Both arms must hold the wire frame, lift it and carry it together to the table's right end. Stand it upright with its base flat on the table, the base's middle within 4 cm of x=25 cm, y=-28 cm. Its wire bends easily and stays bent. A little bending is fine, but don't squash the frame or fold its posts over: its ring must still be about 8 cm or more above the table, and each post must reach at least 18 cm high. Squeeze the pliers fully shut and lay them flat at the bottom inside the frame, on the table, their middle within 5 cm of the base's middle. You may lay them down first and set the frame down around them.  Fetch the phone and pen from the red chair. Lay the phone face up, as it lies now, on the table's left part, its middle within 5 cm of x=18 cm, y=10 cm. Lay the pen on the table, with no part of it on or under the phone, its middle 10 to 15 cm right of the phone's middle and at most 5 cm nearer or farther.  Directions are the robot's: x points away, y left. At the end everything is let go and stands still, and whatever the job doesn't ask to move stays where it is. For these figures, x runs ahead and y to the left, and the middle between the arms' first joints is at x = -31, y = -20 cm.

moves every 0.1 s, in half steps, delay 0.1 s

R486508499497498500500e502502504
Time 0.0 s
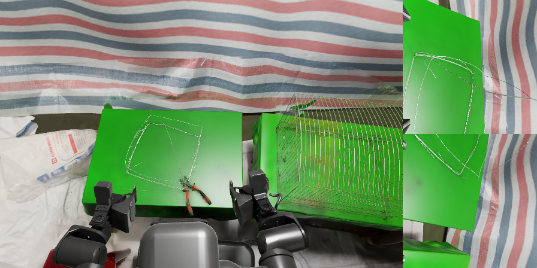C565 R542769331482559579598501522105e565763217 L428769323503557582600504493105e419764209

R450532497492490501500e504504515
R402562492486478499500e507506528
R365586477480468497500e510508537
R347600454475462494500e512508544
R353606433474460488500e512506544
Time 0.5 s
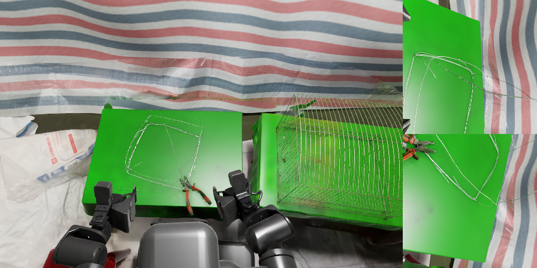C565 R522783327472567568593502536105e567764222 L428769323503557582600504493105e419764209

R376600422478462486500e511504538
R411582426484468485500e511502528
R447554448488480489500e507500520
R478522476495490494500e502500511
R495506496
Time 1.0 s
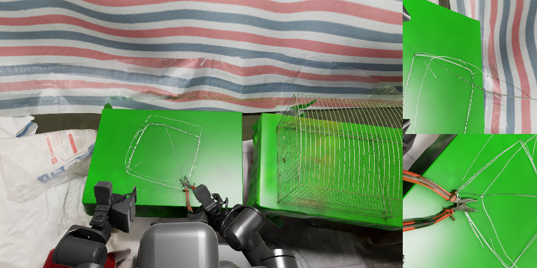C565 R499802312465580549582500557105e569764229 L428769323503557582600504493105e419764209

hold
hold
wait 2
R489514514502502501500
R480528530
R474540538500502500500
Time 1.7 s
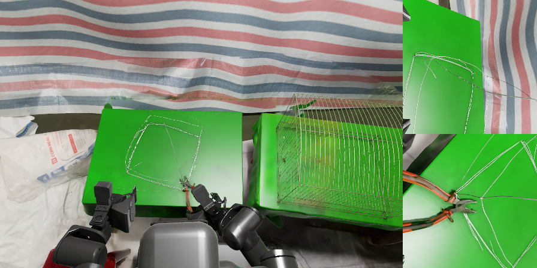C565 R498804314466580550582500557105e568765231 L428769323503557582600504493105e419764209

R472540541500502500500
R472540541499504502500
R473540540e493502547
R480538527e506500539
R494536518
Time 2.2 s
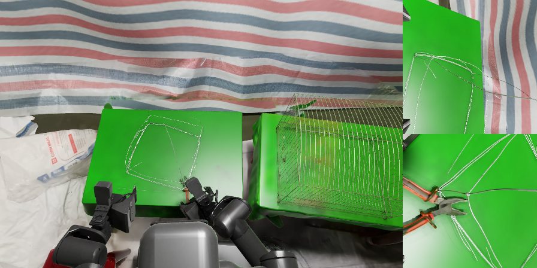C565 R491814324466579550583501555105e565766239 L428769323503557582600504493105e419764209

R497536508
R498536503
R502518497498500499477
R505498494498500499477
R504486491500500500462e516496505
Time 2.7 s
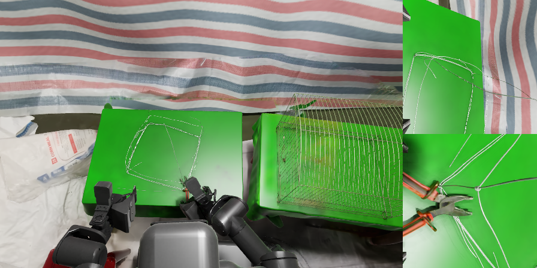C565 R491821325466580550583500555094e566766241 L428769323503557582600504493105e419764209

R506486492500500500475e520494503
R506490495501500498469
R501492496500500500479
R501496496500500500476
R501498496500500500484
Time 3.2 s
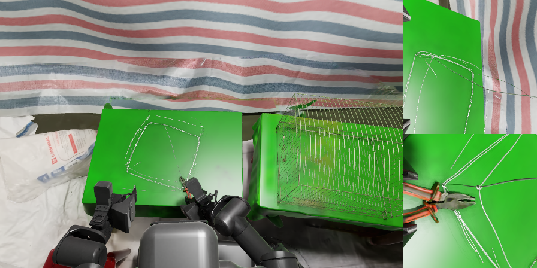C565 R492818324467580550583500555051e568765242 L428769323503557582600504493105e419764209

R500498497500500500485
R500498500500500500485
hold
R501482498
R503466500
R506452505
R511450506e513496510
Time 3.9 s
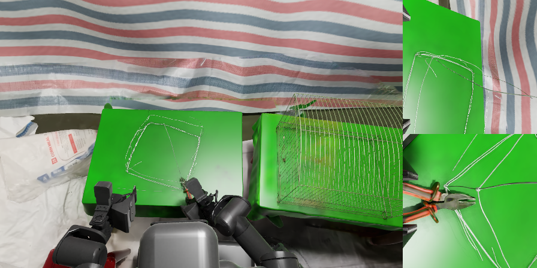C565 R493815323467581549583499556051e568765242 L428769323503557582600504493105e419764209

R508468506e514496511
R506486509
R502496507
R499496504
R499496504
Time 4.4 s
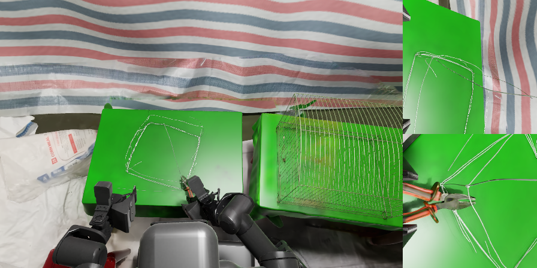C565 R494810323467580550583500556051e570765243 L428769323503557582600504493105e419764209

R499496504
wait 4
R512498521502506501490
R526498542500510500490
R535500556500512500490
R537498560500512500490
R536498562500514500490e510494537
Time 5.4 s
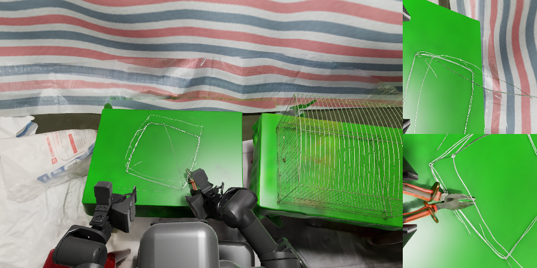C565 R499809332470580552587500550051e569765246 L428769323503557582600504493105e419764209

R536498562500514500490e510492540
R538504566501514498490
R535506566500514500490
R525508566500514500490
R523508570500514500490
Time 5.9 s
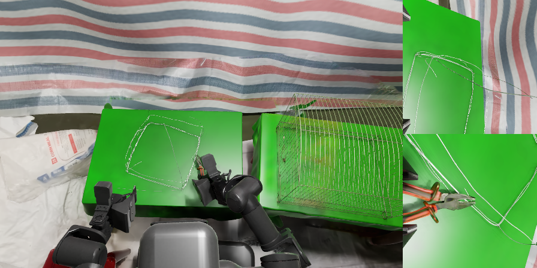C565 R507810347476580555592500539051e569763255 L428769323503557582600504493105e419764209

R517512568500514500490e490490547
R514512565500514500490e491488546
R509510542498508499490
R506510532498508499490
R503510532500508500490
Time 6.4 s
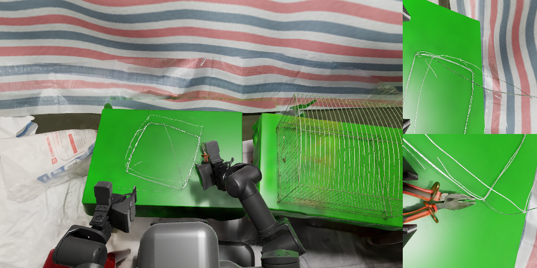C565 R511812361482580558596500529051e566762264 L428769323503557582600504493105e419764209

R507510535500508500490
R507508528e504488525
R502504517e513490520
R504510508501502498490
R502516504
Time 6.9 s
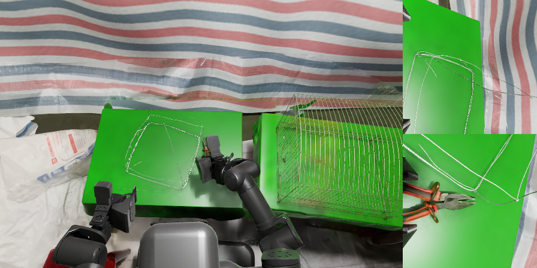C565 R512813367484580559597501525051e565760268 L428769323503557582600504493105e419764209

R503518500
R500518497
R500516500e512492511
R502518501e513492512
R506514502
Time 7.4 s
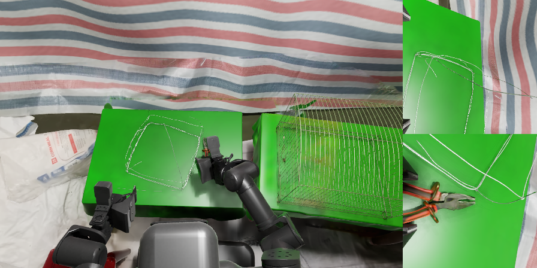C565 R512817368485579559597501524051e566760269 L428769323503557582600504493105e419764209

R503508500500500497516
R500502500500500497516
R500502500498500499513
R501506496498500499505
R501506496
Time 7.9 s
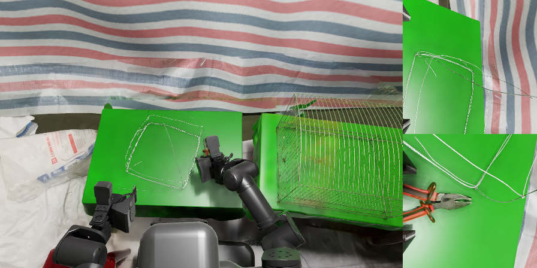C565 R512817369486579559597500524065e566759270 L428769323503557582600504493105e419764209

R501506496
R501504496
R501504498
hold
hold
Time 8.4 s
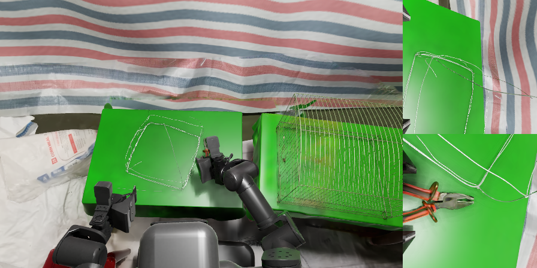C565 R512818368486580559597500523065e566759270 L428769323503557582600504493105e419764210

hold
hold
R506476492 L489504522498502493494
R512452484 L478510543496506489494
R508446469505502504500 L463510560497504488489
R503454455509506504500 L462512561495506486492
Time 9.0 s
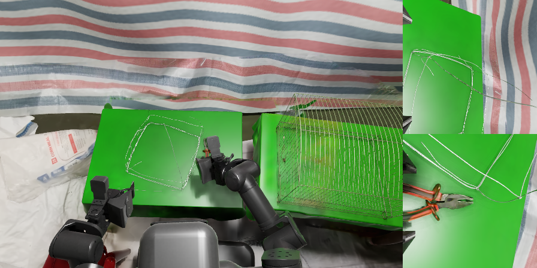C565 R513812366486580559597500524065e567760267 L426770328509559581599498490100e417764216

R493476435509508504500 L462512561494506485489e443490563
R487486430511508506500 L462512561494506485493e437482558
R483492425511508506500e521512426 L458512563494504485489
R483494422511508506500e521508426 L463512563495506484492
R481496421509508504500 L472512564495506484488
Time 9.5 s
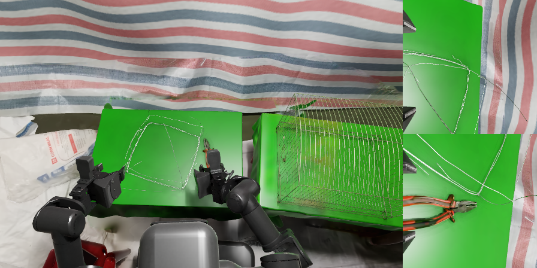C565 R510805352488572568599502516065e571763252 L418773344522561576597484484084e405762231

R480496423509508504500 L477518565493506482492
R477494423510508507500 L488520566494508481488e449464555
R476494422510508507500 L493522567492510481492e451460556
R467498428511508506500 L501530563489510482489
R456498432511508506500 L509528564493508480492
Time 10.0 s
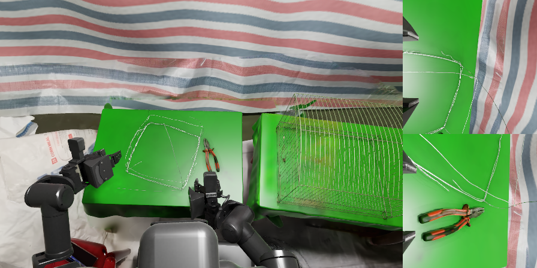C565 R506802335491563577600505508065e572764234 L414778360538560570592467478068e395755245

R441500441508506506491 L517530560493508480489
R436500452508506506491e473504482 L523530557492510481492
R459504472503504502493e488504499 L514518535494506491495
R462506481503500502491 L510516530496504492493
R463498490505504504493 L516516532496504489494
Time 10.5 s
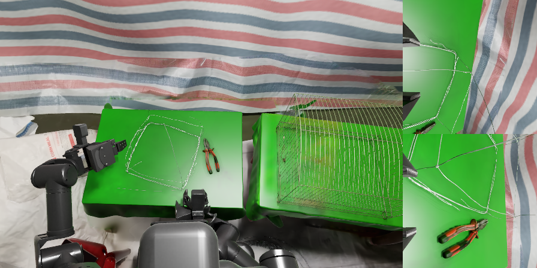C565 R494802325494557582600508503056e567765227 L418783372552557564584453474055e395749259

R459502485503504502495 L515516534496504489500
R470502490e489504514 L512512524496504492500
R476502492502500501493e499504522 L508510519498502493495
R480498497504500501494 L510508517499502494495
R484502495 L506508515498502496500
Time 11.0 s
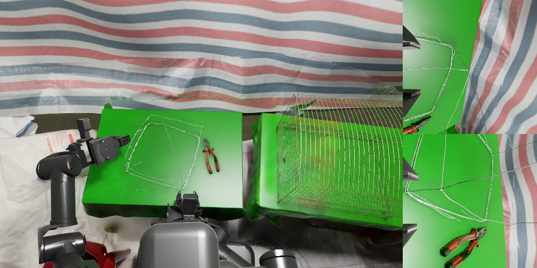C565 R487802322494555584600510500048e563766229 L422787378558554560579445473048e397746267

R485502496502502501500 L505506514498502496500
R487500498e501502518 L506504512
R488500496e505502524 L506504512500502497500
R488500499503500500500 L506504512498502496500
R491500498 L504504511
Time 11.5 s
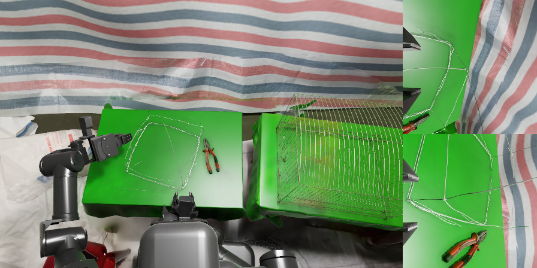C565 R483802321495553584599510499046e562766232 L423788381561553558577442472046e398745271

R494500498 L504502505
Re504500511
Re506500512
hold
hold
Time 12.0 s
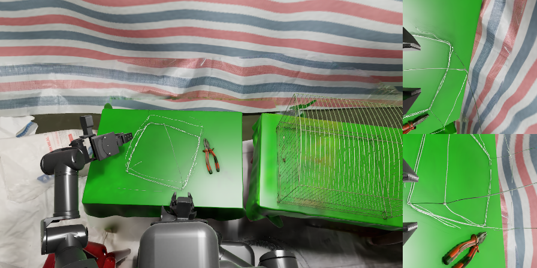C565 R482801321495553585599510499046e561767233 L424789382562553558576441473046e399744273

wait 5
R498514519502500501493 L514512515501502498493
R499528539500502500493 L527524528501502498493
R500534547501502498487 L535532531498502499488
R499528552503502500491e489502544 L533532529500502500491
R499526544501502498486e493500547 L529526529500500500487
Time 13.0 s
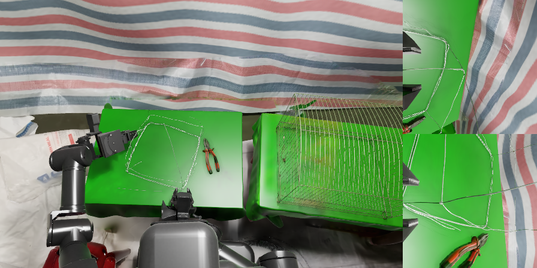C565 R482807327496553585599510498036e559767237 L429793387563552558575441471036e403742277

R498520543501500498490 L526524522498500499491
R496510525500498500470 L513512512498500499470
R498502509500500500474 L502506504499500502474
R499498502500500500485 L497502500500500500485
hold
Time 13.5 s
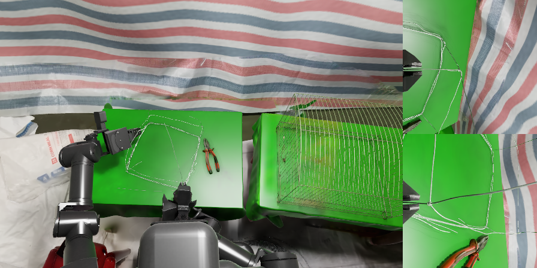C565 R482811334496552585600510498003e558767243 L433797391563552557575441471004e407740282

hold
hold
R499484502 L499484502
R499468502 L500470500
R499458502 L499458502
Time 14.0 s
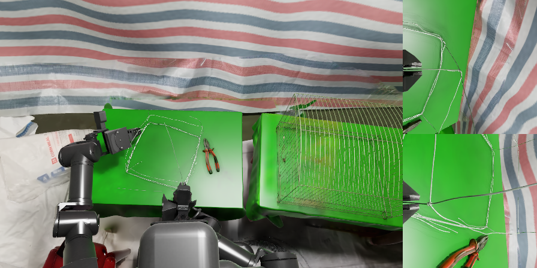C565 R482809334497553585600509498003e558767243 L433795391563553557575441471004e407740282

R499456502e519496524 L500458500
R500460500e520494527 L500460500
R499460502 L497462500
R497476500 L497478500
R497490500 L497492500
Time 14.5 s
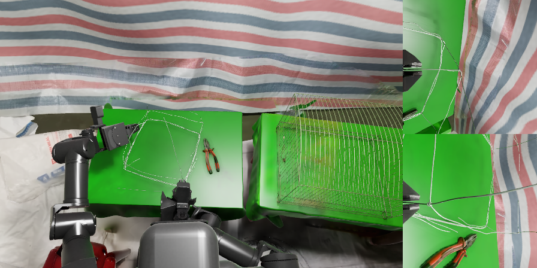C565 R482800334497553585600509498002e561766247 L433786391563552557575441471004e405740281

hold
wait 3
R523496502 L523500500
R549494504502498501498 L546502499500498500497
R568498506 L561504498500496500497
R571502505500498500498 L561506495
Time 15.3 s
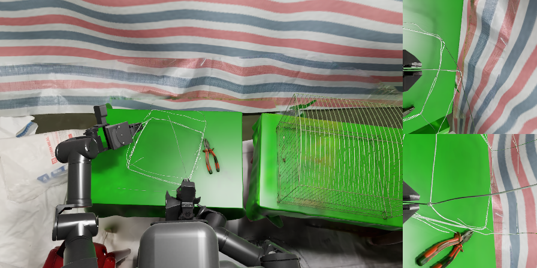C565 R488799334495552585600510499002e567765247 L439785391562552558576441472004e407742281

R571502505 L561504498
R571502505500498500498 L564504498500498500498
R572502507 L562504497
R572502507500498500498 L562504497501496498497
R572502507500498500498 L562504497
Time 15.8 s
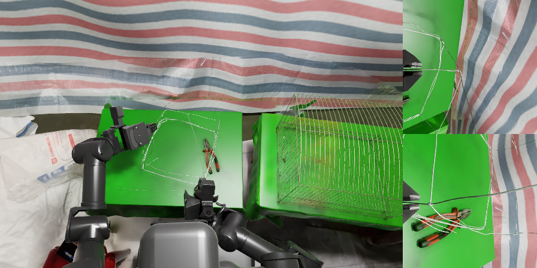C565 R504799336493552585599510502002e583760244 L454786391560553560577442474004e416747280

R574502505500498500498 L565506496e522512494
R574502505501498498498 L564504498498498499497e517508498
R574504505 L562506497
R569508504498498499498 L560510497500498500497
R562512504 L554512498
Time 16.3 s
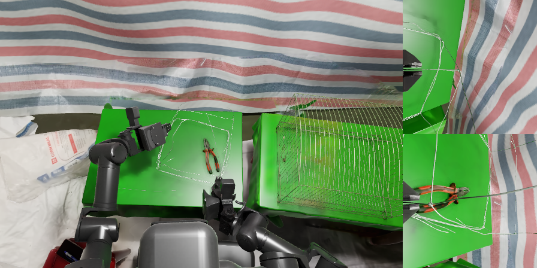C565 R521800337490552585599510505002e596752242 L469787391559553561577441476004e422750279

R545510503e520482483 L538510496
R526520502e503498482 L522520497e490500497
R519530502 L515530496500498500497e482498497
R514532498500500500498 L511534496
R510520500 L508520496
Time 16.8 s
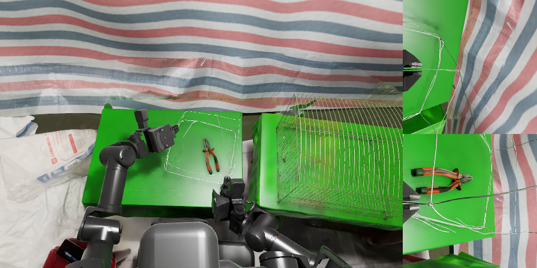C565 R529804338490552585599510506002e600749240 L476790391558552563577441477004e423751278

R504518498 L502520497
R503518500 L501518498
R503518500 L502520497e483494502
R503516500 L501518498e480492503
R501516498 L501518498
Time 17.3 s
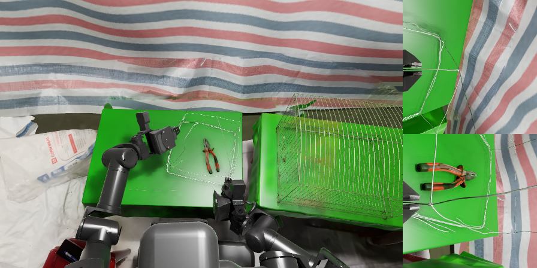C565 R529807338490552585599510506002e599749239 L476794391558552563577441477004e422750278

R501516498 L501516498
R501512498 L501512498
R501508498500500500528 L501508498500500500528
R501506498498500499528 L501506498500500500528
R500506497498500499522 L504502498500502500521e493496502
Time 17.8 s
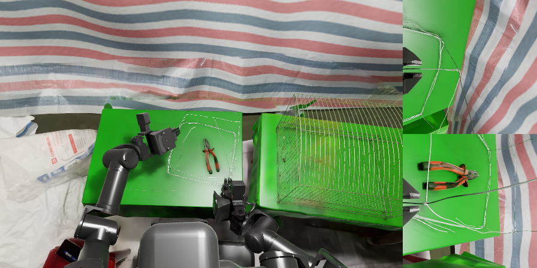C565 R529809338489552585599510506015e598750239 L476796391558552563578441477016e421750279

R501504498500500500507 L502504497500502500506e493496502
hold
R501504498
hold
hold
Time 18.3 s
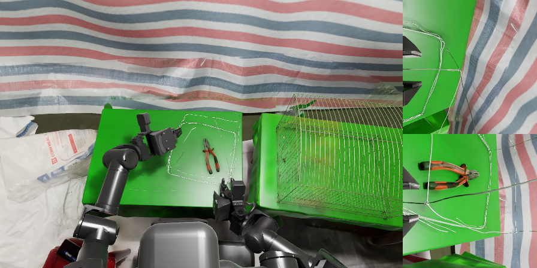C565 R530810338489552585599510506029e598750239 L476797391558552562578441476030e421750279

hold
hold
hold
hold
R501494488500500500514 L486486485
R503486480500500500514 L471472469
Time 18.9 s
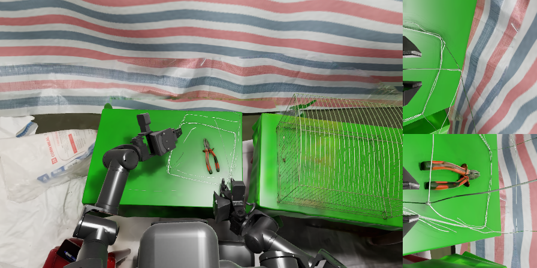C565 R530810337490552585599510506031e598750238 L476796390559552562577441476030e420750278

R504480471500500500527 L459474455497498500506
R504478468500500500520 L457480448496496502506
R505478466500500500538 L456492445493492502505
R506478465500500500529 L455502444492488504500
R505478466500500500519 L456508442492488504500
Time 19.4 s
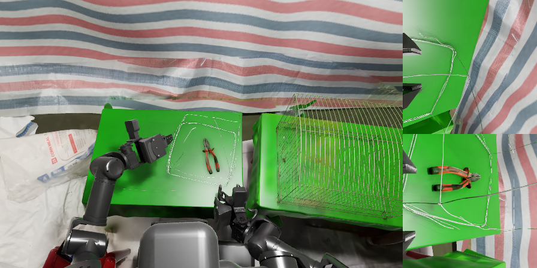C565 R530805330490552585599510506072e602746235 L465792379554555563579442483036e411754267

R503480470500500500525 L456510442490488503500e473516445
R503480472500500500521 L453510443489488504500e475512446
R505482474500500500515 L453510445491488506500
R502490484500500500505 L455510444491488506500
R502496494 L454512441489488504500
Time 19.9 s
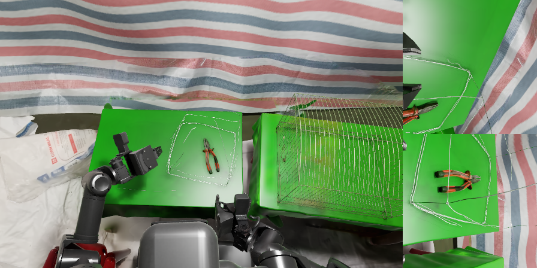C565 R531801323490552585599510506104e605742233 L454794365545563563583444497036e406758253

L455510444490488503500
L453510443491488506500
L453510443491488506500
L456510442489488504500
L455512444489488504500
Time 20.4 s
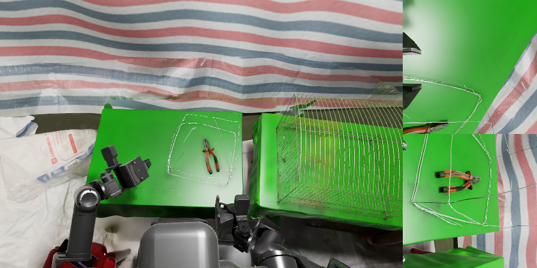C565 R531801323490552585599510506104e606742232 L442797351535570562585448511036e403760240

L455510444491488506500
L453510443491488506500
L453510443491488506500
L452512444491488506500e503500450
L452512444489488504500e505498449
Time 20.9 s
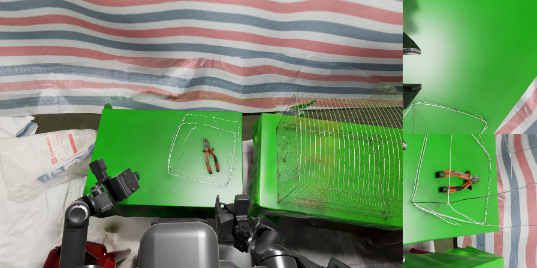C565 R531801323490552585599510506104e606742232 L431799337525577559585454524036e401760228

L453512443490486503500
L453514443491486506500
L453518443491488506500
L455518444489488504500
L452522444489488504500
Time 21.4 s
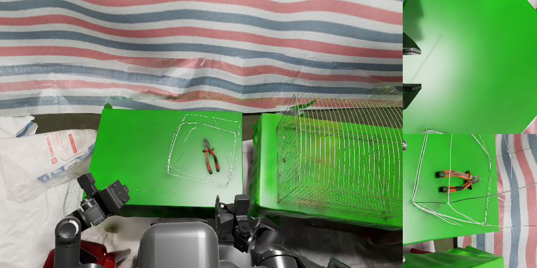C565 R531801323490552585599510506104e606742232 L419803324516583554583459538036e401758215

L455522447491488506500
L453524445491486506500
L455526444491486506500
L453528445491488506500
L455530447489488504500
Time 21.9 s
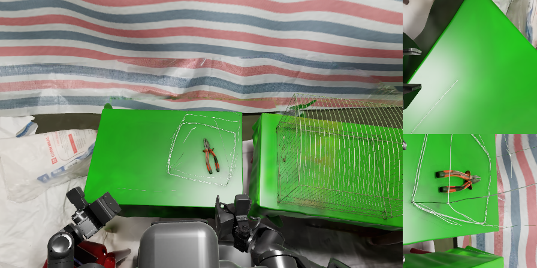C565 R531801323490552585599510506104e606742232 L408809310507587548580466550036e402755205

L455532447489488504500
L456534445491488506500
L458536446492488504500
L458536446490488503500
L457538448489488504500
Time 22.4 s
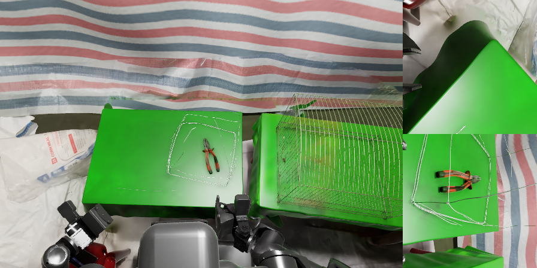C565 R531801323490552585599510506104e606742232 L397817298499591542576473560036e404752197

L457540448491488506500
L459540447491488506500
L458540446489488504500
L458538449490488503500
L457538448490488503500
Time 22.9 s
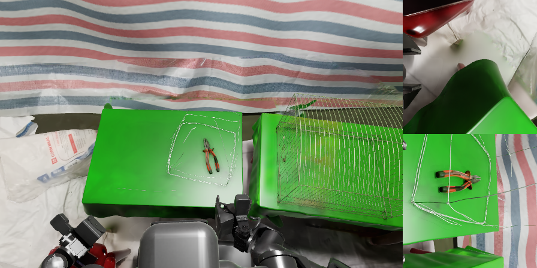C565 R531801323490552585599510506104e606742232 L387826286492594534570481569036e405750192

L458540446489488504500
L458540446491488506500
L461538446491488506500
L461538446489488504500
L459538447490490503500
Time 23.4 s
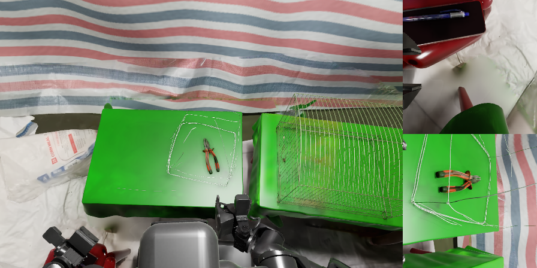C565 R531801323490552585599510506104e606742232 L377836274485595526563489577036e406748189

L459538447490490503500
L473524465493492502500
L479520472495494504500
L476520472495494504500
L478522469493494502500
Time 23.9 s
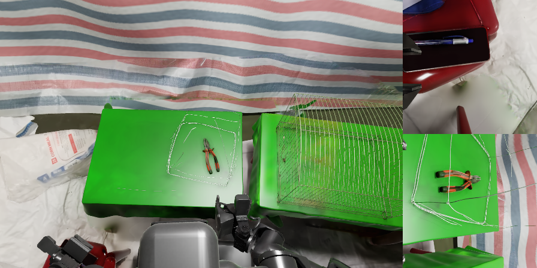C565 R531801323490552585599510506104e606742232 L369843265481596519558495581036e406748189

L482516477496496502500
L485510484499496502500
L486510485497496500500
L489510484
L491508488498498503500
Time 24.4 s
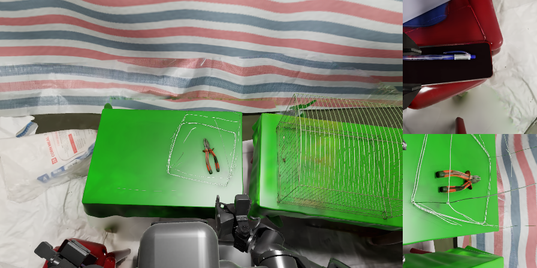C565 R531801323490552585599510506104e606742232 L366847260480597516555498583036e406748189

L490506490
L493506490497498500500
L494508488
L493506492497498500500
L495502496
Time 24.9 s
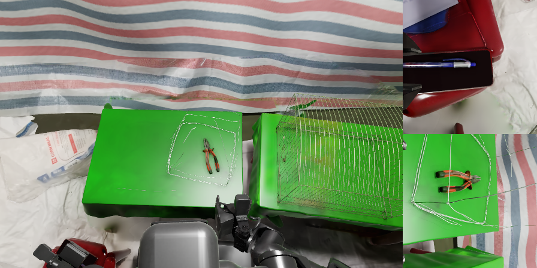C565 R531801323490552585599510506104e606742232 L364848257478597514554500584036e406748189

hold
hold
hold
L494522501
L489544502502498501500
L488558499500498500495
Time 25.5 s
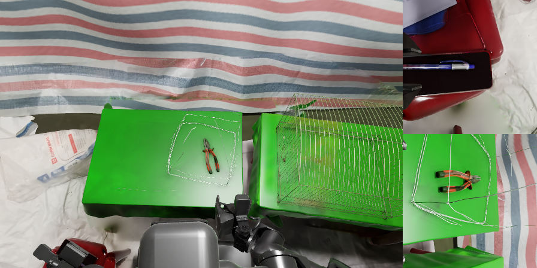C565 R531801323490552585599510506104e606742232 L363851258478597514553500585036e405749191

L490562500500498500495
L490550503500498500495
L494538501
L493532502
L493530502
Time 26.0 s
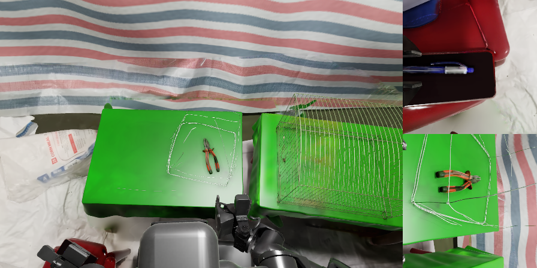C565 R531801323490552585599510506104e606742232 L360863258478596514552500585031e404753197

L496518502500500500470
L499506502500500500470
L500502500500500500481
L500502500500500500493
L500500500500500500493
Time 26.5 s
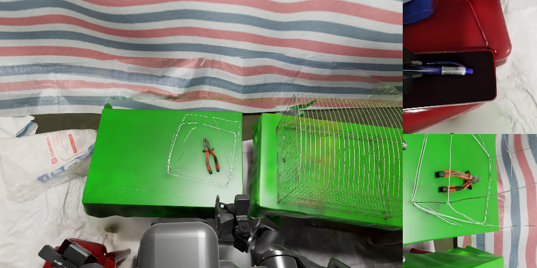C565 R531801323490552585599510506104e606742232 L359866258478596514552500585008e404754200

L500500500500500500493
L500474500
L500446500
L502418507
L506406512
L509398524
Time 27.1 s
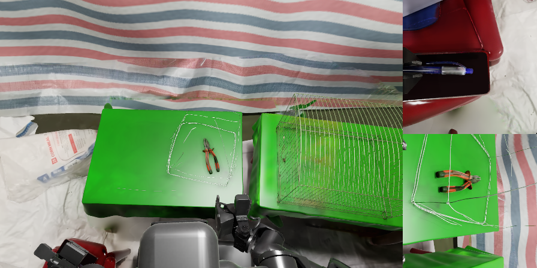C565 R531801323490552585599510506104e606742232 L360855259478597513552500586008e404751195

L511398528e516494479
L511416526e514500488
L507434520
L501464508
L500488500
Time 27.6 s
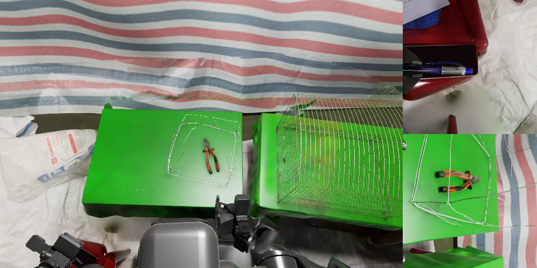C565 R531801323490552585599510506104e606742232 L363835265478596514552500585008e406749191

L501500496
hold
hold
L511482516500506500493
L519466534500512500493
L523454550502516501493
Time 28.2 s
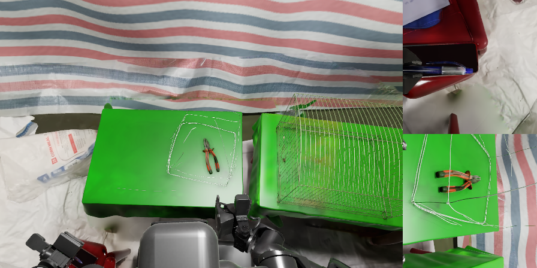C565 R531801323490552585599510506104e606742232 L364832266478597514554500584008e405749191

L524452555502518501493
L527452558500518500493
L525450556500518500493
L527452558503518500493
L528454556503518500493
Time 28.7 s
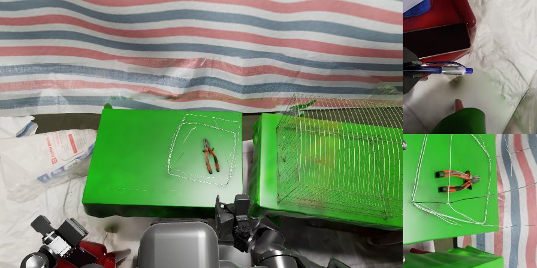C565 R531801323490552585599510506104e606742232 L370820279480597516566501575008e400749196

L531456555502518501493
L533458557502518501493
L537464560501518498493
L537468560500520500493
L541476558502520501493
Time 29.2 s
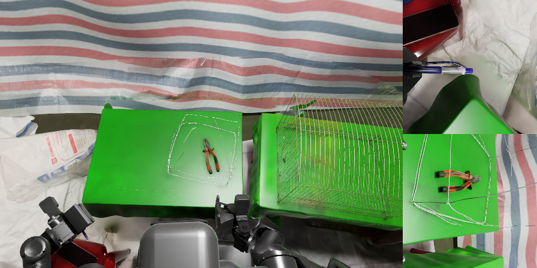C565 R531801323490552585599510506104e606742232 L378810292483597520577500564008e393749205

L544480558500518500493e458480543
L549484559500518500493e453476547
L547488557502518501493
L554498555501520498493
L550498557500518500493e477490560
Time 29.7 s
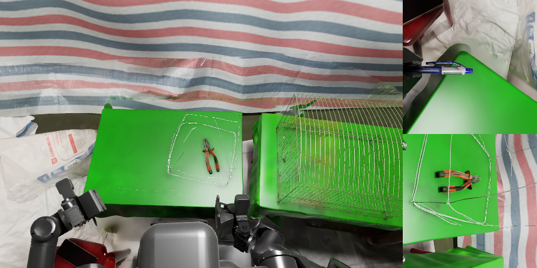C565 R531801323490552585599510506104e606742232 L390806306486596523586500551008e385747217

L551502555500518500493e476486562
L552506554500518500493
L551508553500516500493
L551506555500516500493
L551506555500518500493e504498568
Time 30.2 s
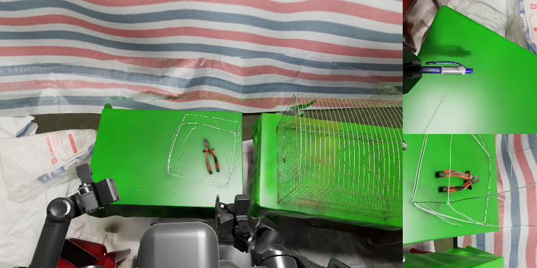C565 R531801323490552585599510506104e606742232 L403807320490597524593500537008e384747232

L551506555500518500493e503494570
L547504555500516503493
L552506554499516502493
L552506554500518500493
L548506556500518500493
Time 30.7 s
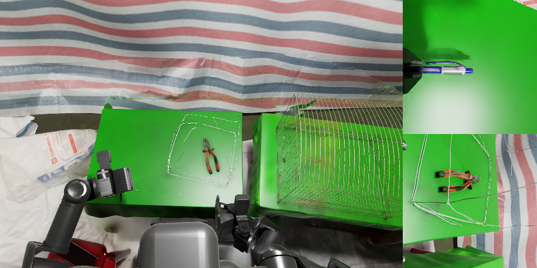C565 R531801323490552585599510506104e606742232 L416808333494597525597500522008e388748249

L547504555500516500493e525492566
L548504556500516500493e525488566
L547504555500516503493
L549506554500516503493
L549506554500516500493
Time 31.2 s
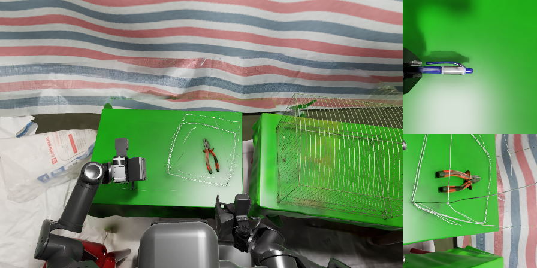C565 R531801323490552585599510506104e606742232 L429810346498597526600500508008e396747265

L541504548500516500493
L525502534500510503493
L519508524500506503493
L519514522500506500493
L517514520500506500493
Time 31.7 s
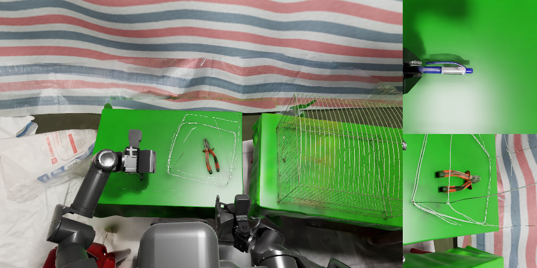C565 R531801323490552585599510506104e606742232 L438812355501597526600500497008e403744275

L511508516
L504510508
L499514504e497492508
L498514503500502500493e495492506
L496512502
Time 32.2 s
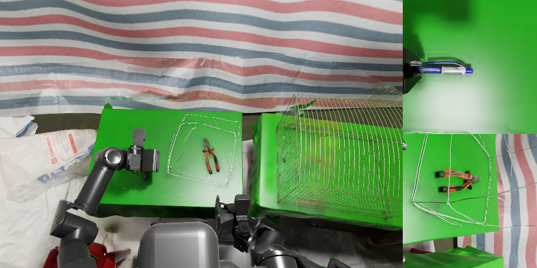C565 R531801323490552585599510506104e606742232 L441816357502597526600500495008e405743278

L496512502
L498512503
L498510503
L499504504502498501521
L499502502500498503521
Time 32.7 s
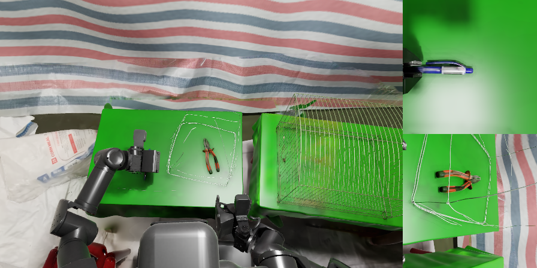C565 R531801323490552585599510506104e606742232 L440818358502597526600500494009e405743279

L498502499499500502517
L500502500498500499505
hold
hold
hold
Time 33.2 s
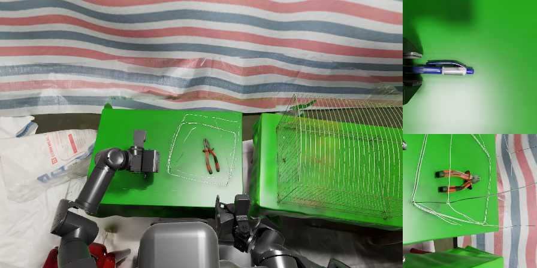C565 R531801323490552585599510506104e606742232 L440819358501597526600500495027e405743278

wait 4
L498474493
L494450485
L480452473503494500505
L468470456501488498505
L459490445498484499509
L458496446501482498506
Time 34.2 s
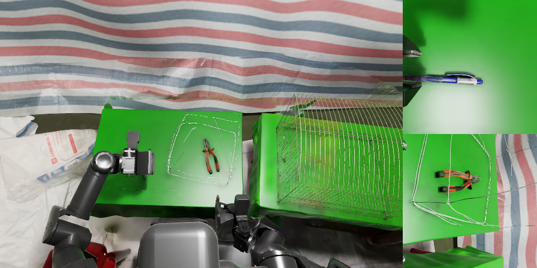C565 R531801323490552585599510506104e606742232 L435810351499597526600501500032e399744272

L457500443501480498509
L457502441500480500506
L456500442500480500509
L456500442500482500506
L456500442501482498509
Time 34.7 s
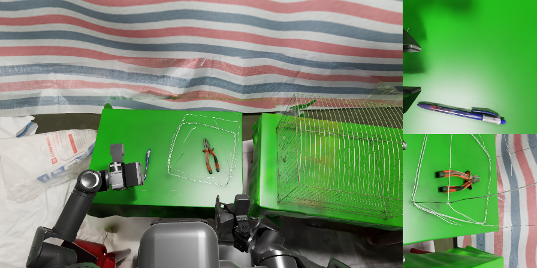C565 R531801323490552585599510506104e606742232 L423809337494597526598501518044e389747255

L456500442500480497507e455480437
L456500442498480499509e454472438
L455498444500482500506
L457500441500482500509
L454500441500482500507
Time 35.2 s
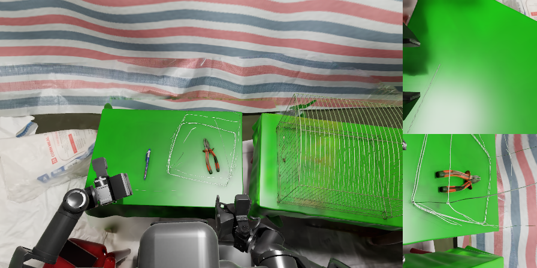C565 R531801323490552585599510506104e606742232 L411809323491596525594500534057e380742239

L457504441500482500510
L454506441500480500507
L457508441498480499509
L456510442500482500506e475454449
L456516442500482500509e480456450
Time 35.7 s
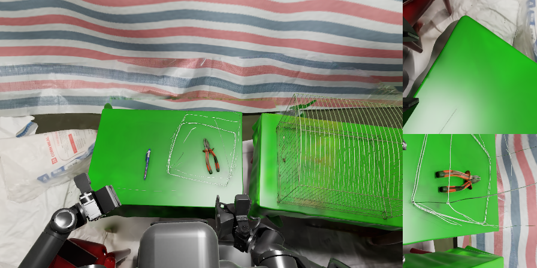C565 R531801323490552585599510506104e606742232 L400810309487596523587500550070e373734224

L454520441499482502507
L456524442497482500508
L456524445499482502505
L457530448500482500505
L459534447498482499500
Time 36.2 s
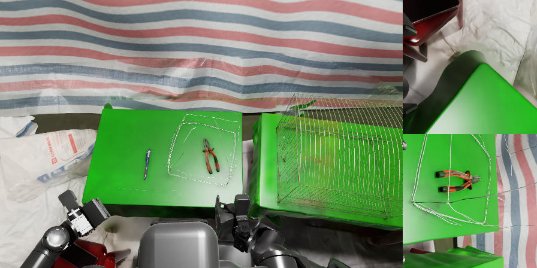C565 R531801323490552585599510506104e606742232 L389816296483596521578500562081e372727212

L455536449499482502500
L457538451500484500500
L460544450500484500500
L459546452499484502500e522514467
L463548453497484500506
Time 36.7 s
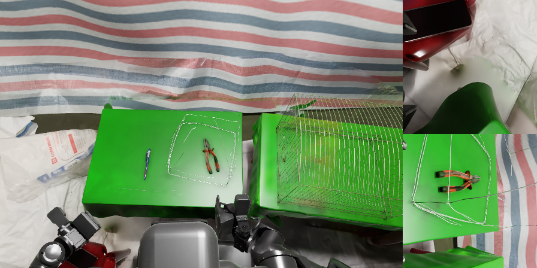C565 R531801323490552585599510506104e606742232 L379826284481596518569500573083e375727203

L463548455500484500506
L464550458500486500506
L466552452497486500500
L465550454499484502500
L465548459500486500500
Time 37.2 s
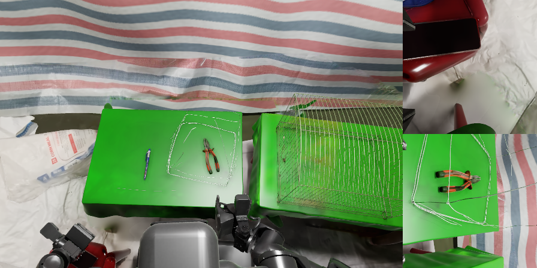C565 R531801323490552585599510506104e606742232 L371838274479596515559500581090e380731198

L479530474500492500500
L480524480499492502500
L480526480500492500500
L478528476500492500500
L485520484500494500500
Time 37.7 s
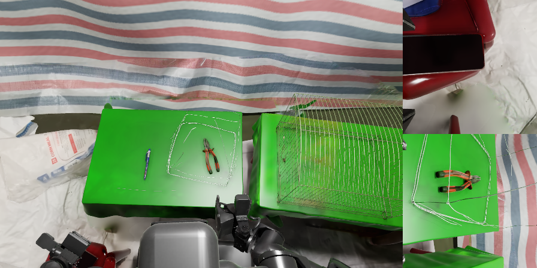C565 R531801323490552585599510506104e606742232 L365846267478597513552500585090e382733197

L488514489500494500506
L487512490502494501506
L490512490502496501505
L492510491499496502500
L492510494
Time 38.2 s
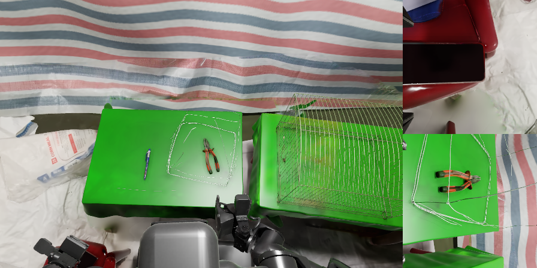C565 R531801323490552585599510506104e606742232 L362850263477597513549500587096e384735197

L492508494
L493508492500498500500
L494508495e510508497
L497504498e508508496
hold
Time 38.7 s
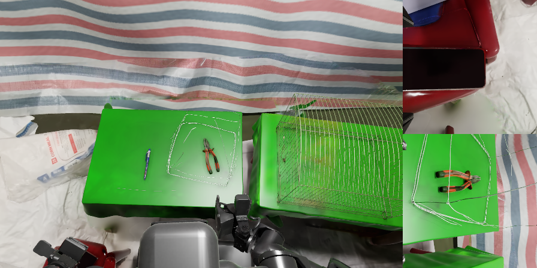C565 R531801323490552585599510506104e606742232 L361852262477597511547501588096e385736197

L496498502
hold
hold
L492524504500498500500
L487548508
L484566508501498498500
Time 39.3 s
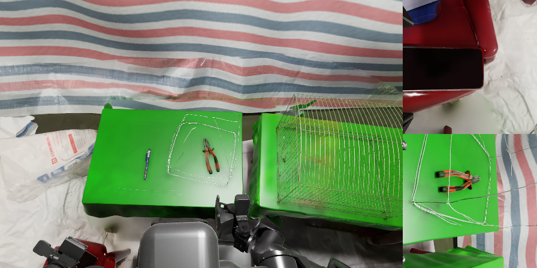C565 R531801323490552585599510506104e606742232 L360855263476596512547500588096e386738199

L484570508
L486558505
L491546506
L492538504
L493534502
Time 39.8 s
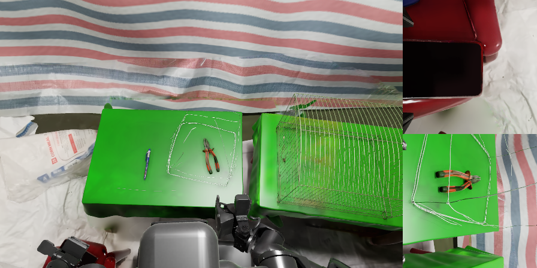C565 R531801323490552585599510506104e606742232 L356869265477596513546499589096e389747208

L497520500500498500464
L497508500500498500464
L500502500500500500472
L499500502500500500482
L500500500500500500482
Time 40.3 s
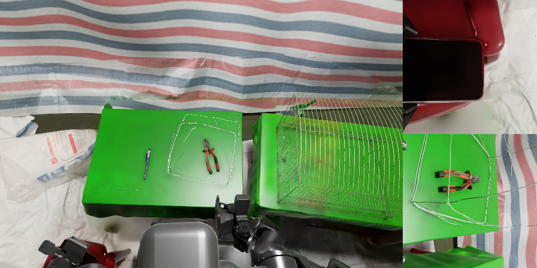C565 R531801323490552585599510506104e606742232 L356872265477597512546500589080e389749211

L500500500500500500482
L500474500
L502446501
L502418511
L506404519
L511396528e487460453
L515396531e494466458
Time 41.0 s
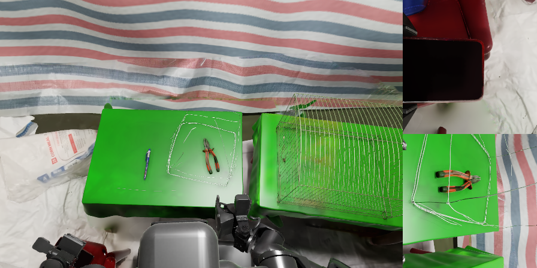C565 R531801323490552585599510506104e606742232 L357856266477597511545501589080e385741203

L513414530
L508432523
L504464511
L500488503
hold
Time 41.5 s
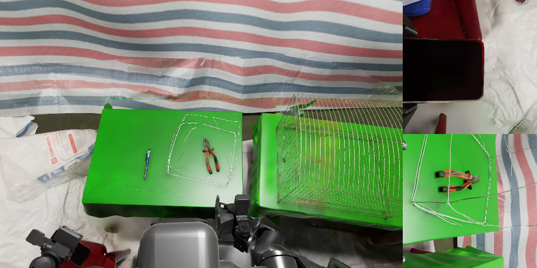C565 R531801323490552585599510506104e606742232 L359840272477596512546499589080e383735197

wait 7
L502478517500506500490
L506458532500512500490
L505444546502516501490
L507442545502516501490
L507442545500516500490
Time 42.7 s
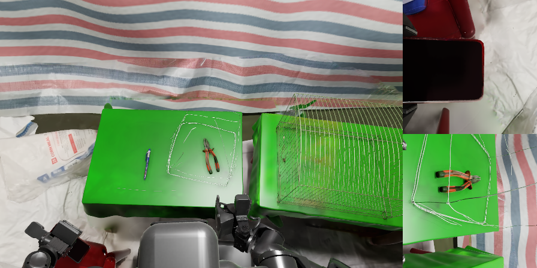C565 R531801323490552585599510506104e606742232 L360832277478597514553500585080e380732199

L507442545500516500490
L507444548502518501490
L510446550502518501490
L515452554500520500490
L519454559502520501490
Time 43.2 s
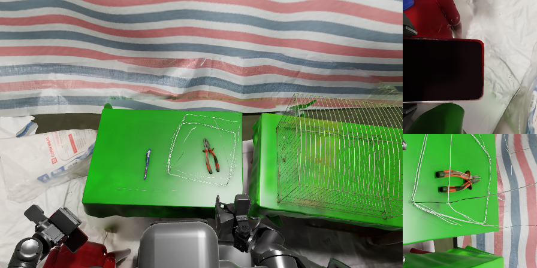C565 R531801323490552585599510506104e606742232 L363818288481597517566500575080e374726205

L525462561502522501490e483496542
L532470561500522500490e484498548
L532478564501522498490
L532484564502522501490
L537496560500522500490
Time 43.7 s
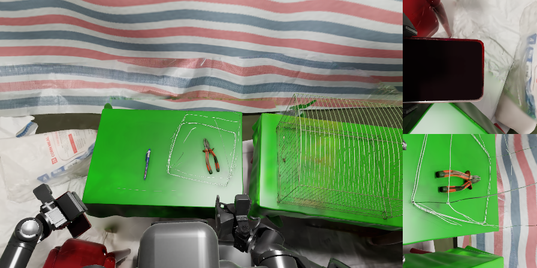C565 R531801323490552585599510506104e606742232 L370810304484596521579500561080e369724217

L542500561500522500490
L542504561500522500490
L541504563500522500490
L541504563500520500490
L539502564502520501490
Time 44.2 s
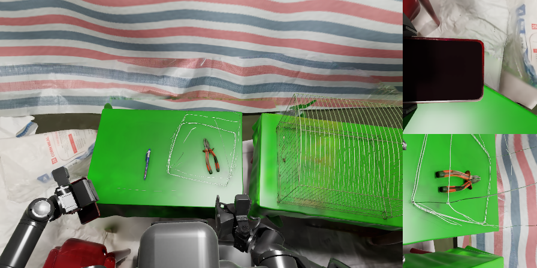C565 R531801323490552585599510506104e606742232 L380811318488597523590500544080e370728232

L542502564503520500490
L542502564501520498490
L542502564500520500490
L541502565502520501490
L541502565500522500490
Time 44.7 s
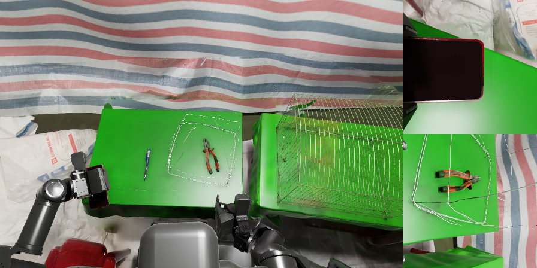C565 R531801323490552585599510506104e606742232 L391812333493597525596500527080e376736248

L541502563500522500490
L539500564502520501490
L541502563500520500490
L542502561500520500490
L535500556502518501490
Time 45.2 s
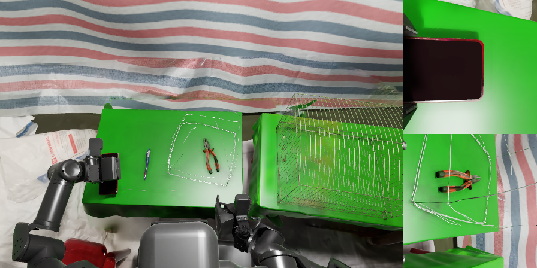C565 R531801323490552585599510506104e606742232 L402814348498597526600500507080e385737264

L524498538502512501490
L517506530500510500490
L515514526500510500490
L516512525499508502490
L511508518
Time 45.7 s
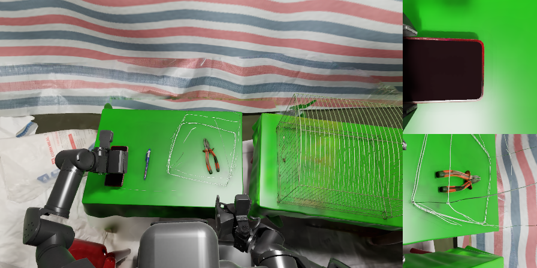C565 R531801323490552585599510506104e606742232 L408816356501597526600500496080e390735273

L504508511
L498512506e496492505
L499512504e498492503
L499510504
L499510504
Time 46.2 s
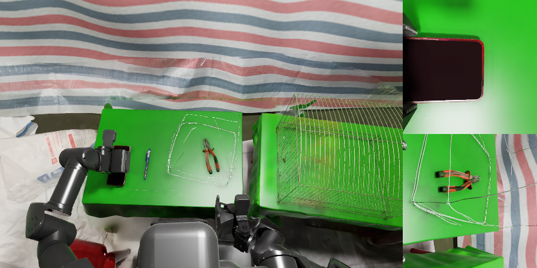C565 R531801323490552585599510506104e606742232 L409819358501597525600500495080e392734276

L501510506
L501510506
L501504506502502501518
L500502503502502501518
L500500503500500500515
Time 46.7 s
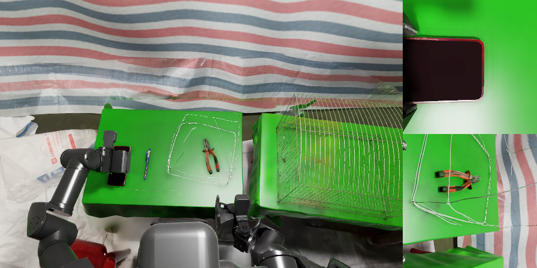C565 R531801323490552585599510506104e606742232 L409821358501597526600500495086e393735276

L500500503500500500505
hold
hold
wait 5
L498478499
L498458499
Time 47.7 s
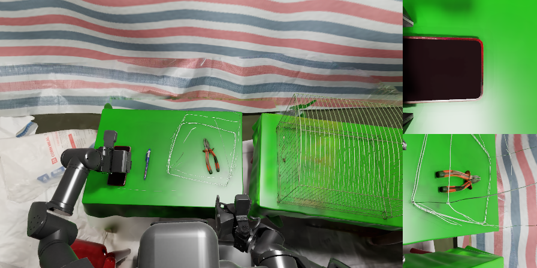C565 R531801323490552585599510506104e606742232 L409820358501597525600501495097e392734276

L500434490
L503422480
L503422470501500498506
L503426465501500498506
L503442470501500498507
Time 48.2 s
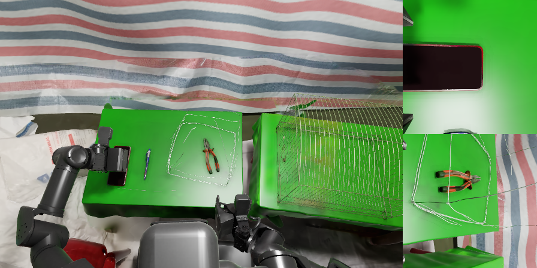C565 R531801323490552585599510506104e606742232 L409803354501597526600501495099e387732272

L502456477e470478483
L501480486e479480492
L498494496
hold
hold
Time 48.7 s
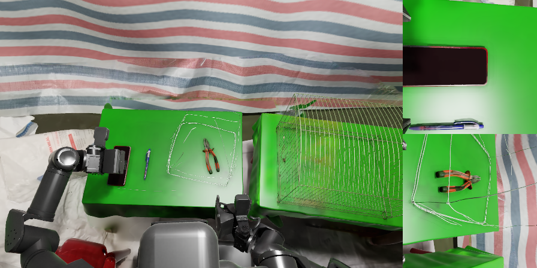C565 R531801323490552585599510506104e606742232 L409796350501597526600500495104e382730269

hold
hold
hold
hold
hold
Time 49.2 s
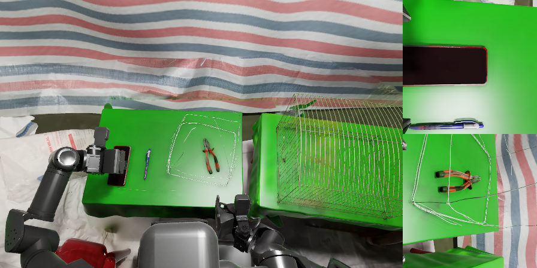C565 R531801323490552585599510506104e606742232 L410796350501597526600500495104e382730269

hold
hold
hold
hold
hold
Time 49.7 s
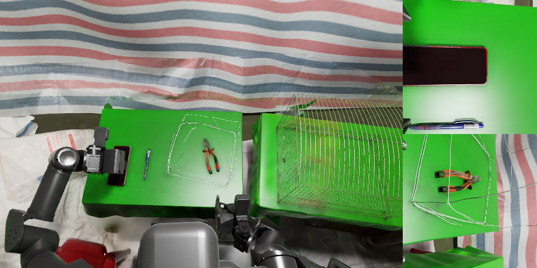C565 R531801323490552585599510506104e606742232 L409796350501597526600500495104e382730269

hold
hold
hold
hold
hold
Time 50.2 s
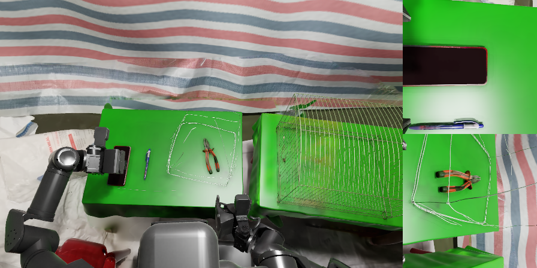C565 R531801323490552585599510506104e606742232 L409796350501597526600500495104e382730269

done
